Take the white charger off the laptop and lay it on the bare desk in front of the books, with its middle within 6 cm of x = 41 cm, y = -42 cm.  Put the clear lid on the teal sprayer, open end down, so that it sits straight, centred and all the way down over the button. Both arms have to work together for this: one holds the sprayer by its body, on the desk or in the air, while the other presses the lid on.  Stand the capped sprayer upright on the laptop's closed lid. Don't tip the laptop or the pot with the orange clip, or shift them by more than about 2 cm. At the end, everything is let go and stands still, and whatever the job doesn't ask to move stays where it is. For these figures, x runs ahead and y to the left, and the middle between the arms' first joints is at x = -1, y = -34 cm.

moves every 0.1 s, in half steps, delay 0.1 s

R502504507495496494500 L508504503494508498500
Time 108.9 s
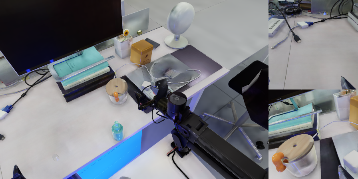C549 R507645366436515575576527559088 L391651284451524584586494551088

R505508516489492484500 L514508508489516494500
R505504524487486478500 L525506513485526494500
R504498525486480475500 L530500517482530497500
R504500525486476472500 L533502519480534497500
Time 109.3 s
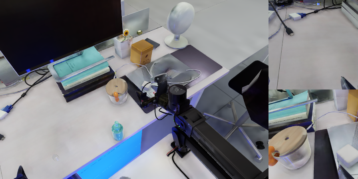C549 R510648370436533569577524560088 L394654286464535586591494540088

R504504525484476471500 L533506517478534496500
R505510524484476471478 L533504517478534499460
R505510524485476469478 L533506517478534499460
R507512525487476468488 L531506515478534499473
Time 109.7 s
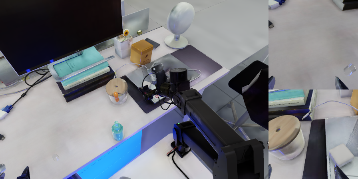C549 R512649377436553555572518567067 L399656289482549585597496523055

R509512524485478467500 L533506517479534502492
R511514523484478468500 L533506517479536502500
R511514523484476468500 L531506515479536502500
R513516522485476467500 L532506514479534505500
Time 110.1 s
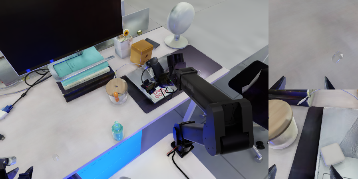C549 R513651383442571540565512575066 L405658292500562578600497502047

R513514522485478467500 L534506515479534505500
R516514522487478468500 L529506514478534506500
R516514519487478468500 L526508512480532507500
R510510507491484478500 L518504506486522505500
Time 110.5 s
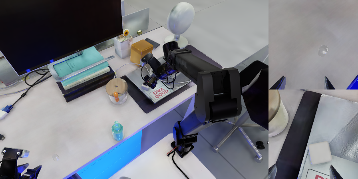C549 R516653389453585526557506582066 L411660294514573567598499481047

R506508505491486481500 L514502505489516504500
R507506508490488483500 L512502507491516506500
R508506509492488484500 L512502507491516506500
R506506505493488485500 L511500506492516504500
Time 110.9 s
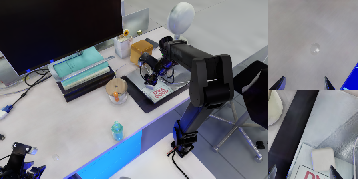C549 R517654392461590519550504586066 L413662295518578560596500472047

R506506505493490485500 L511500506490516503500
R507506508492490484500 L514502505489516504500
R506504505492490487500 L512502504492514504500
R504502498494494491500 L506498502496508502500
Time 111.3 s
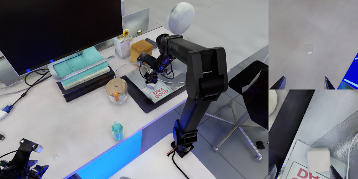C549 R518655394468594513545503589066 L415663296521582553593500463047

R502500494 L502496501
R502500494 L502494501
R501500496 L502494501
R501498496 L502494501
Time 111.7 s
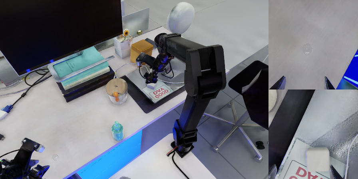C549 R518655394470594513544502590066 L415663296522582552592500462047

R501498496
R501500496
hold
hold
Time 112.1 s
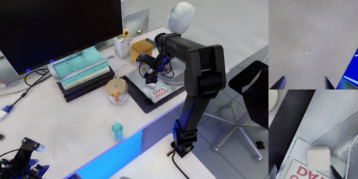C549 R518655394470595512544503590066 L415662296522582552592500461047

hold
R506512505 L506510512
R513524509499498502500 L509522522
R519540514 L511532533502500501500
R515542516500496503500 L509534532
R509534514 L507528528
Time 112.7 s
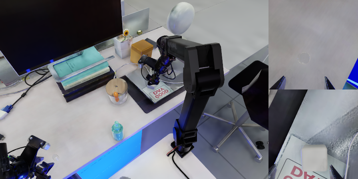C549 R522661395470595510543504590066 L418667301523582552591500459047

R502528511 L503524522
R498524509 L504524518
R497522508 L502520514500498500500
R496518505 L501516513
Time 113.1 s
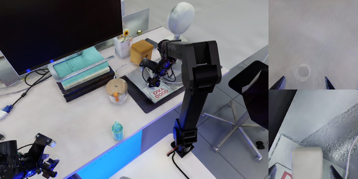C549 R522666397470595510542504591066 L420671305523582552591500459047

R498512503 L500512510
R496510502 L500510510
R493514502 L500512507
R492516501 L500514507
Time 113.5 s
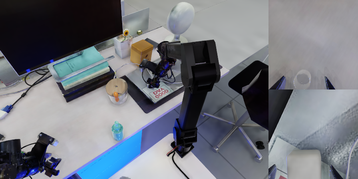C549 R522668398470595511542503591066 L420673306523582552591500459047

R493514502 L500514507
R494508501 L499508504
R497504500 L499504502
L497504500
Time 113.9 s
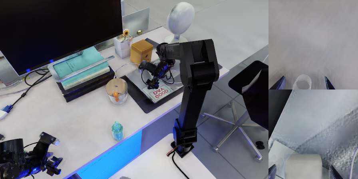C549 R521670398470595511542503591066 L421675307523582552591500459047

L497504500
L498504499
L497504498
hold
hold
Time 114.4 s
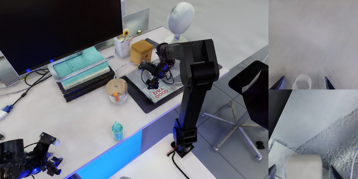C549 R521670398469595511542503591066 L421675307523582552591500459047

hold
hold
hold
R500500500500500500460 L500500500500500500460
R500500500500500500460 L500500500500500500460
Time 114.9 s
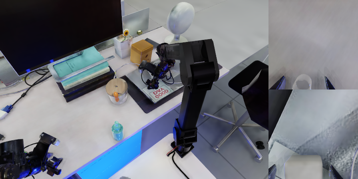C549 R521670398469594511542504591052 L420675307523582552591500460032

R500500500500500500473 L500500500500500500476
R500500500500500500484 L500500500500500500488
R500500500500500500484 L500500500500500500488
R500500500500500500484 L500500500500500500488
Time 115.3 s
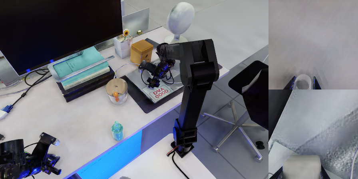C549 R521670398469594511542504591042 L420675307523582552591500460020

R498482499 L500482500
R498462499 L500464500
R491444498 L509446502500502500490
R483436500503498500490 L519440501497504500490
R468442493 L538448503497510500490
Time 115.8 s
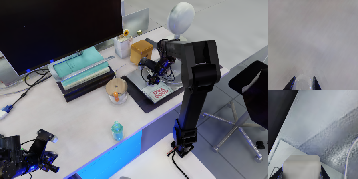C549 R520662398469594511542504591042 L422666308523582553591501459020

R453446490501496498490 L549456504497512500490
R444454488 L556464504497512498490
R443458490500498497490 L560466507498512499490
R441464489500498497490 L561468508498514499490
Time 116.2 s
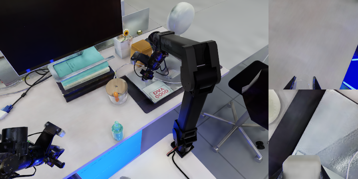C549 R509653396469594510539503592042 L432659310528582550587501451020

R440468490 L561468508497514500490
R438474489498498499490 L560470510497512500490
R437474491 L561474508497512500490
R437476488501498498490 L561474508500514500490
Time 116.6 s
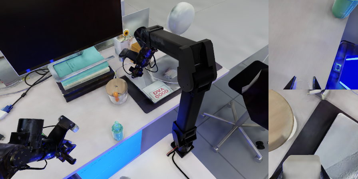C549 R496648394469595508537504593042 L444653312532582547582501442020

R437476488 L563472509500514500490
R435480487501498498490 L562470511499514502490
R435482487 L562470511497514500490
R435488484501498498490 L560474510497514500490
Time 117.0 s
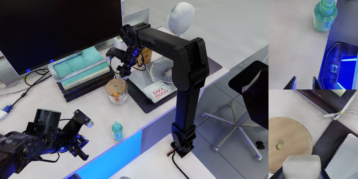C549 R483645392469595507534504594042 L457647314537582543575501434020

R436488483501498498490 L561474508500514500490
R437492481501498498490 L552478506500512500490
R437496481503498500490 L541480505499508502490
R437502478503498500490 L520488503
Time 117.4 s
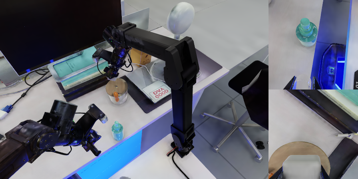C549 R470645387469595506531504595042 L467643316540582540570501428020

R434504479503498500490 L507494500
R435508477504498501490
R438514477504498501490
R441518476504498501490
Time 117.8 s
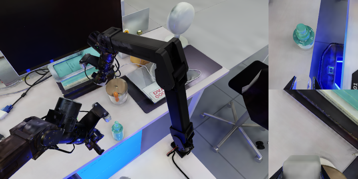C549 R458648381470595505529504596042 L468643316540583540570501428020

R442522477503498502490
R443526476503498502490
R445528477505498504490
R448532476505498504490
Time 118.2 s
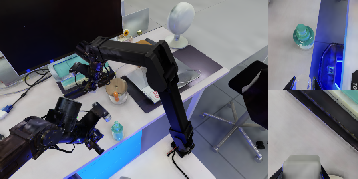C549 R448655375470595503526505596042 L468642316540583540570501428020

R451536476505498504490
R460546480
R468544486
R476530495506500502490
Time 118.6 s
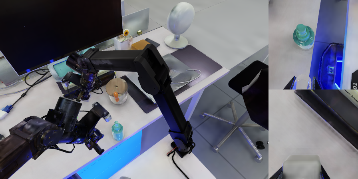C549 R441664370470595503524505597042 L468642316540583540570501428020

R484524501506500502490
R489522504505500504490
R492522504
R493516502
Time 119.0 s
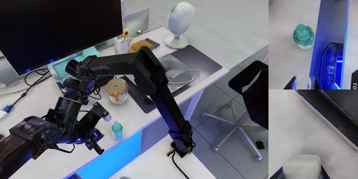C549 R440670369470595504524504597042 L468642316540583540570501428020

R493512502
R495510504
R494510505
R494510505
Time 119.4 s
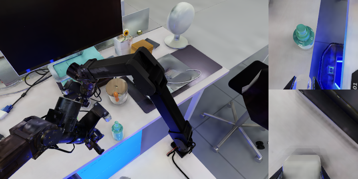C549 R439673369469595504524504597042 L468642316540583540570501428020

R496510505
R496504505
R498500503
hold
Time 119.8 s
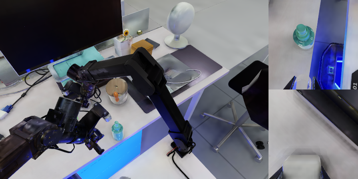C549 R439674369468595504524504597042 L468642316540583540570501428020

hold
R500500503503500500515
R500500503503500500515
R500498503503500500511
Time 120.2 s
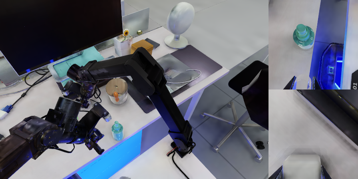C549 R439674369469595504524503597054 L468642316540583540570501428020

R498496503
R499498502
hold
hold
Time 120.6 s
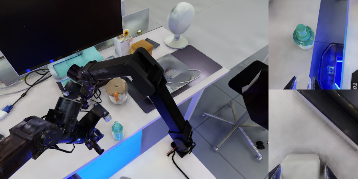C549 R439674370469595505524503597055 L468642316540583540570501428020

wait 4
R500480500
R500460500
R507438498502498507500
R514428495503496512500
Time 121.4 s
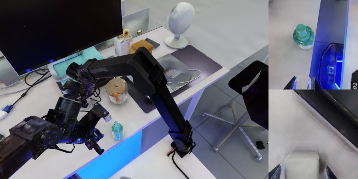C549 R439669369467594506524502597055 L468642316540583540570501428020

R528434489503492517500
R540444482501488516500
R547450483501486516500
R547452483501484516500
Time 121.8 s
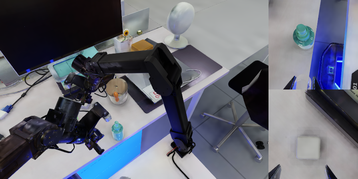C549 R447657367458591506518502598055 L468642316540583540570501428020

R550456480501484516518
R551458478502482514518
R554460478501482516510
R555464479499482514500
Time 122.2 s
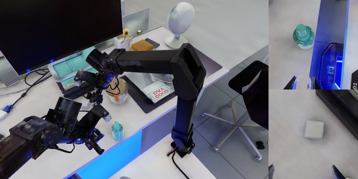C549 R457649363450586502509502600073 L468642316540583540570501428020

R558470478499480514500
R560474472499480514500
R564482470498480513500
R564486470498480513500
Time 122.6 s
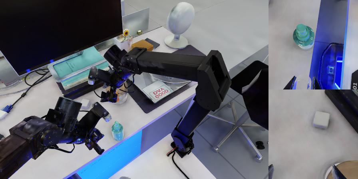C549 R470643360441581497498502600073 L468642316540583540570501428020

R565496469497478515500
R563502465497478515500
R560510462497478515500
R558514461495478516500
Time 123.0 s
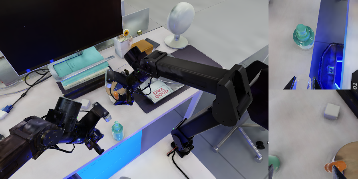C549 R483644355435575490487502599073 L468642316540583540570501428020

R554522458493480517500
R548526451494480518500
R536534447493480520500
R524536448492482521500
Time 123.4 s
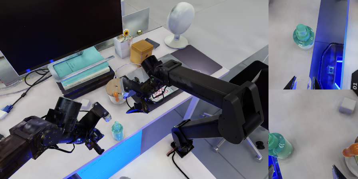C549 R493650347429568482477503597073 L468642316540583540570501428020

R509522464495488516500
R497516473497490515500
R493518475497492515500
R493520472495494514500
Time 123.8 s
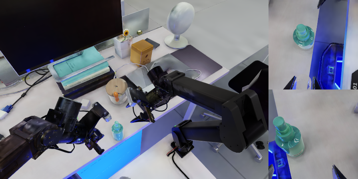C549 R495656342426562476472503596073 L468642316540583540570501428020

R492514477495494514500
R493506485494496511500
R492504487494498508500
R493506485494498508500
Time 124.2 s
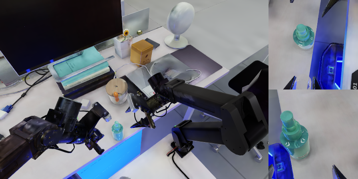C549 R494659339423558475469501595073 L468642316540583540570501428020

R493506485492498507500
R492506487492496507500
R491506486494496508500
R493504485494498505500
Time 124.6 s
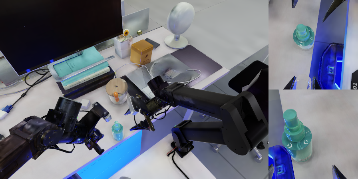C549 R493661337422556473468501595073 L468642316540583540570501428020

R496498492495498504500
R496496495495500504500
R499496494
R499496494
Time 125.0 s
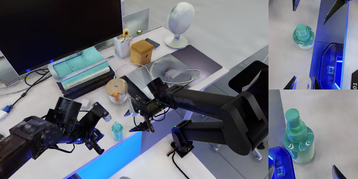C549 R493662337421555473469501595073 L468642316540583540570501428020

R498498493494498501500
R499500494
hold
hold
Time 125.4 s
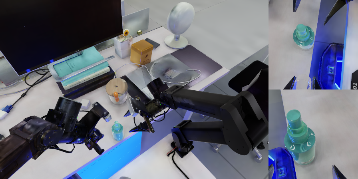C549 R492661336421554472468503595073 L468642316540583540570501428020

hold
hold
R494504498499498504500
R489510494498498506500
R480520490497498510500 L507500508
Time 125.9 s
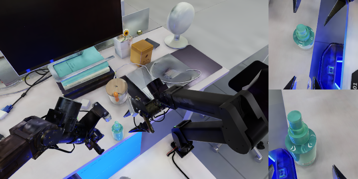C549 R492662335420553470467504594073 L468642316540583540570501428020

R474526491498496513500 L514500515
R469524492498496516500 L523502527
R467520491500496517500 L528500536
R467514491498498516500 L532500541
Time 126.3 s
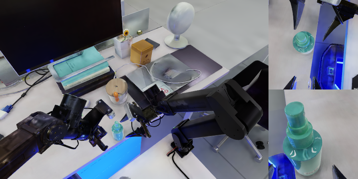C549 R487669332418546466464505593073 L472643321540583539569501428020

R472508494499498514500 L530498537
R480502500502498511500 L519500524
R486500499501500508500 L515500521
R490502497501500506500 L515500521
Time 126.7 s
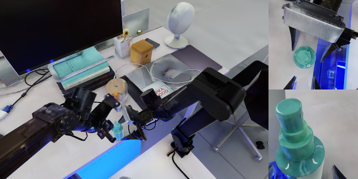C549 R483671331416540464462504592073 L476643326540583539569501428020

R491502498501500506500 L516500519
R492502501 L513500517
R493502500 L508500513
R493504500501500506500 L509500512
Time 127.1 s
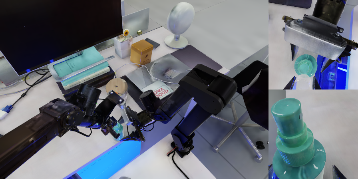C549 R482671330415538463461504592073 L479643329540583539569501428020

R491506498 L511500513
R490502497502500507500 L511500513
R492500501504500505500 L506500509
R495498504 L502500504
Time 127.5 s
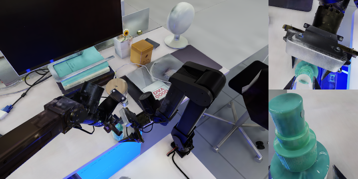C549 R481672329415536462460504592073 L480644331540583539569501428020

hold
hold
R499500504
R499500504
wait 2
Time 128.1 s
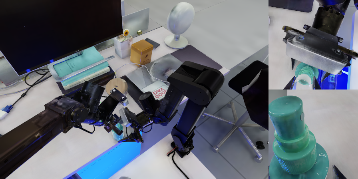C549 R480672329415535462460503592073 L480644331540583539570501428020

hold
hold
hold
R500500500500500500460
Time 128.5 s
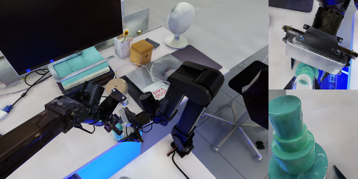C549 R480672330414536462461503592073 L480644331540583539570501428020

R500500500500500500460
R500500500500500500472
R500500500500500500485
R500500500500500500485
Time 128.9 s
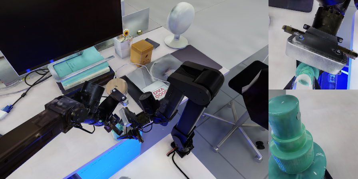C549 R480672330414536463461502592046 L480644331540583539570501428020

R500500500500500500485
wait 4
L503504500
L507510500
L504516501
L500518500
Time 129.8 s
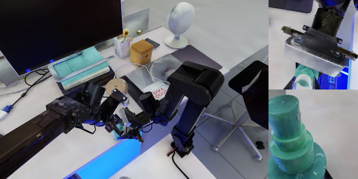C549 R480672330414536463461502592046 L481645331540583540569501428020

L500518500
L499516502
L499516502
L497514500
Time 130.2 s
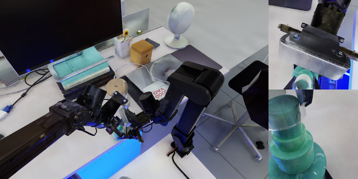C549 R480672330414536463461502592046 L481648331540583539569501428020

L497508500
L497504500
hold
hold
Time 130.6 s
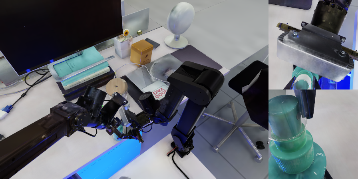C549 R480672330414536463461502592046 L481649331540583540570501428020

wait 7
L500500497
hold
hold
L501496498
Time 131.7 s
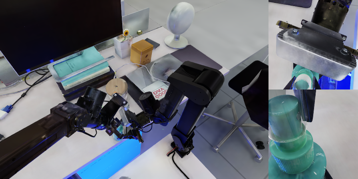C549 R480672330414536463461502592046 L481649331539583539570501428020

L501496498
hold
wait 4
L500506500
L500510500
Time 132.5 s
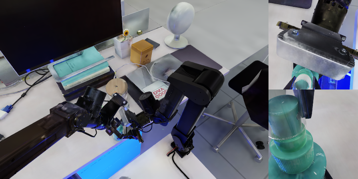C549 R480672330414536463461502592046 L481649331540583539570501428020

L502514501
L502516501
L498518499
L500518500
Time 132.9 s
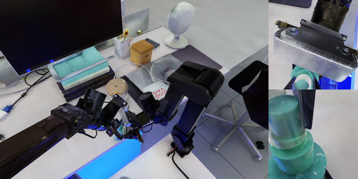C549 R480672330414536463461502592046 L481651331540582540570501428020

L500514500
L500510500
L500508500
L500508500
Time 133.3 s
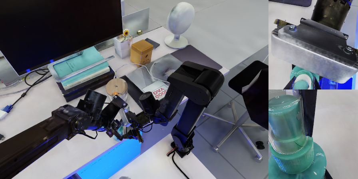C549 R480672330414536463461502592046 L481652331540582540570501428020

L498506499
L498506499
L498506499
L498506499
L498506499
L498504499
L498504499
L498504499
L498504499
L498504499
L498504499
L498504499
L498504499500500500514
L498504499500500500514
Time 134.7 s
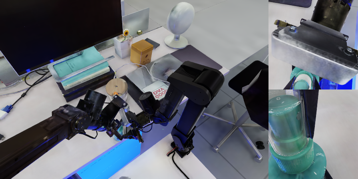C549 R480672330414536463461502592046 L481652331540582540570501428023

L498502499500500500510
L501486506
L501484506
L501484506
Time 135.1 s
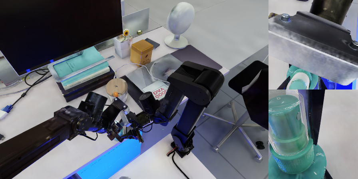C549 R480672330414536463461502592046 L481654330540584538570500428033

L497470500
L493458492
L484446481
L477444471
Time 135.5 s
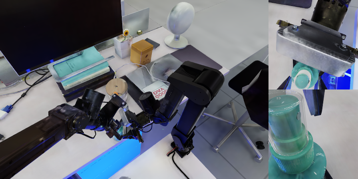C549 R480672330414536463461502592046 L480647330541582541570501429033

L473446463
L472446460
L476456465
L480466470
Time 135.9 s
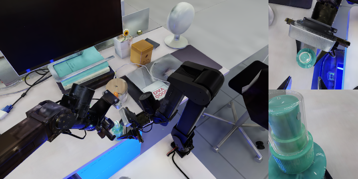C549 R480672330414536463461502592046 L475635324540582541570502429033

L490486480
L496498489
L502502494
L501502496
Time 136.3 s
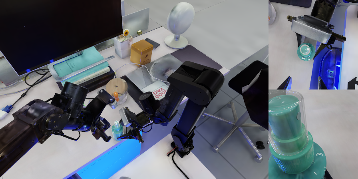C549 R480672330414536463461502592046 L473633322540582541570501429033

L502502497
L502502497
L502502497
hold
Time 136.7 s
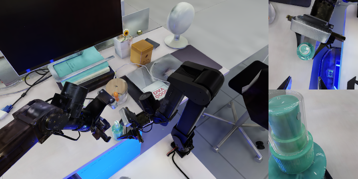C549 R480672330414536463461502592046 L473633321540582540570501428033

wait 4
R500482500
R500464500
R505454504497502500490
R511456508494508498490
R521464528494518498490
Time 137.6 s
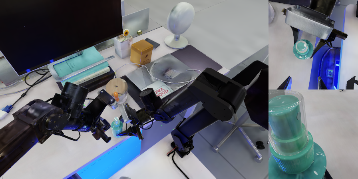C549 R481664331413535466464500593046 L473633321540582540570501428033

R527472545494526498490
R532482554494532498490
R532486558496534499490
R533490559497534500490
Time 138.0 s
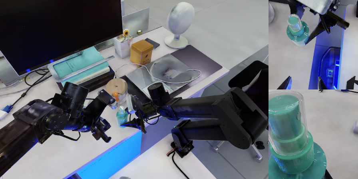C549 R487660342408535485485501599046 L473633321540582540570501428033

R533494559497534500490
R532494561497536500490
R533494564497536500490
R533494564497536500490
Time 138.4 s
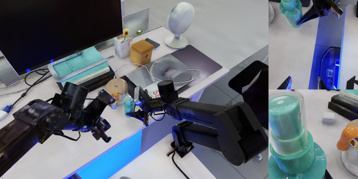C549 R493659354407536508510502600046 L473633321540582540570501428033

R531492565499536502490
R527490567500538503490
R526492569500538503490
R527490572500538503490
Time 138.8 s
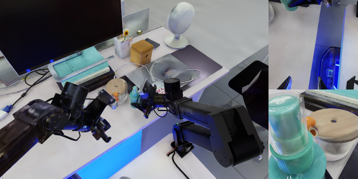C549 R499659366412537531534503594046 L473633321540582540570501428033

R525490573502540501490
R524486575503540502490
R523484579505540504490
R521482580505540504490
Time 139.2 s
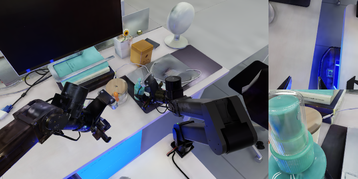C549 R504660378423538551557504582046 L473633321540582540570501428033

R518482580506540502490
R515482581506540502490
R515484581505542504490
R514486582506542505490
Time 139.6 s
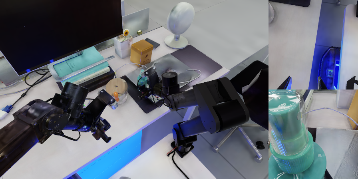C549 R507660392440540569576503565046 L473633321540582540570501428033

R514488582508542503490
R511494576508538503490
R509500562508532503490
R506498542506522505490
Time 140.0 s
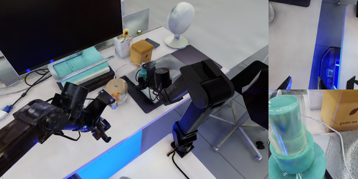C549 R509663404458540581589501545046 L473633321540582540570501428033

R504502528506514505490
R500506520506508505490
R499508514508506503490
R499500512508504503490
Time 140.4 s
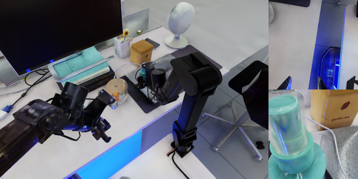C549 R510667407463540584592501540046 L473633321540582540570501428033

R498498509508504503490
R500500507505502504490
R501502506505502504490
R499506502
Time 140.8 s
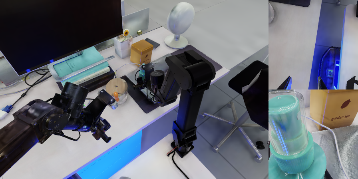C549 R509668408463537585592501539046 L473633321540582540570501428033

R500510500
R501510498
R501510498
R502510497
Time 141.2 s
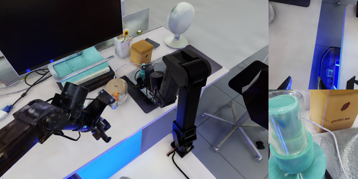C549 R509668409463535586592501539046 L473633321540582540570501428033

R502510497
R502510497
R502510497
R504510498
R504508498
R502508497
R502508497
R502508497
R502508497
R502508497
R502508497
R502508497
R502508497
R501506496
R500506497
R501506498
R501504498
R501504498
R500504497
R500504497
R501504498
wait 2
R500504497
R500504497
hold
R501504498498500499520
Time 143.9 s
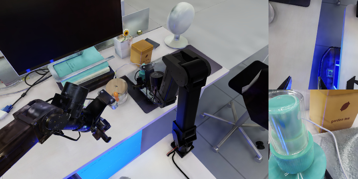C549 R509668409463535586592501539046 L473633321540582540570501428033

R501504498498500499520
R496488505505500504514
R491464516514498508500
R491466516512498507500
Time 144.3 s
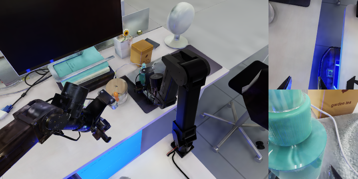C549 R510673407465541584592501538065 L473633321540582540570501428033

R492472511511498506500
R495480506508500503500
R504480488
R511480471
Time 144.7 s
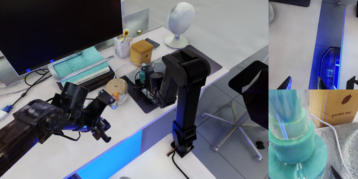C549 R510669407463536586592501539065 L473633321540582540570501428033

R519474457498500499500
R523468452492500497500
R520462453489500494500
R518466451483500493500
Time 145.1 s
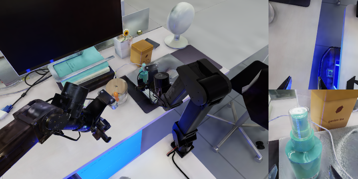C549 R513659399463535586592502539065 L473633321540582540570501428033

R518478459482500491500
R515484469483502493500
R507498480486500495500
R504506491492500497500
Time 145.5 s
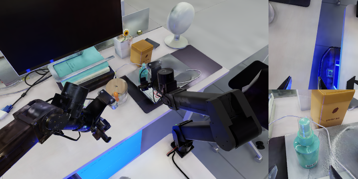C549 R515653393464543583592502539065 L473633321540582540570501428033

R502508497
hold
hold
hold
hold
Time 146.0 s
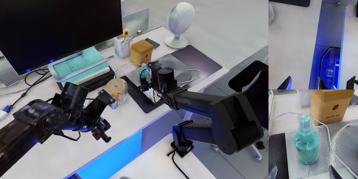C549 R515654393464544582592502539065 L473633321540582540570501428033

hold
hold
hold
hold
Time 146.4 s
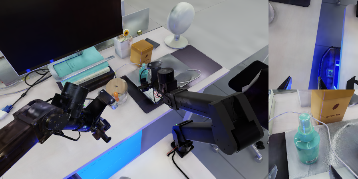C549 R515654393464544582592502539065 L473633321540582540570501428033

hold
hold
hold
hold
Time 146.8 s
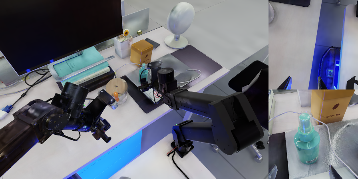C549 R515654393464544582592502539065 L473633321540582540570501428033

done
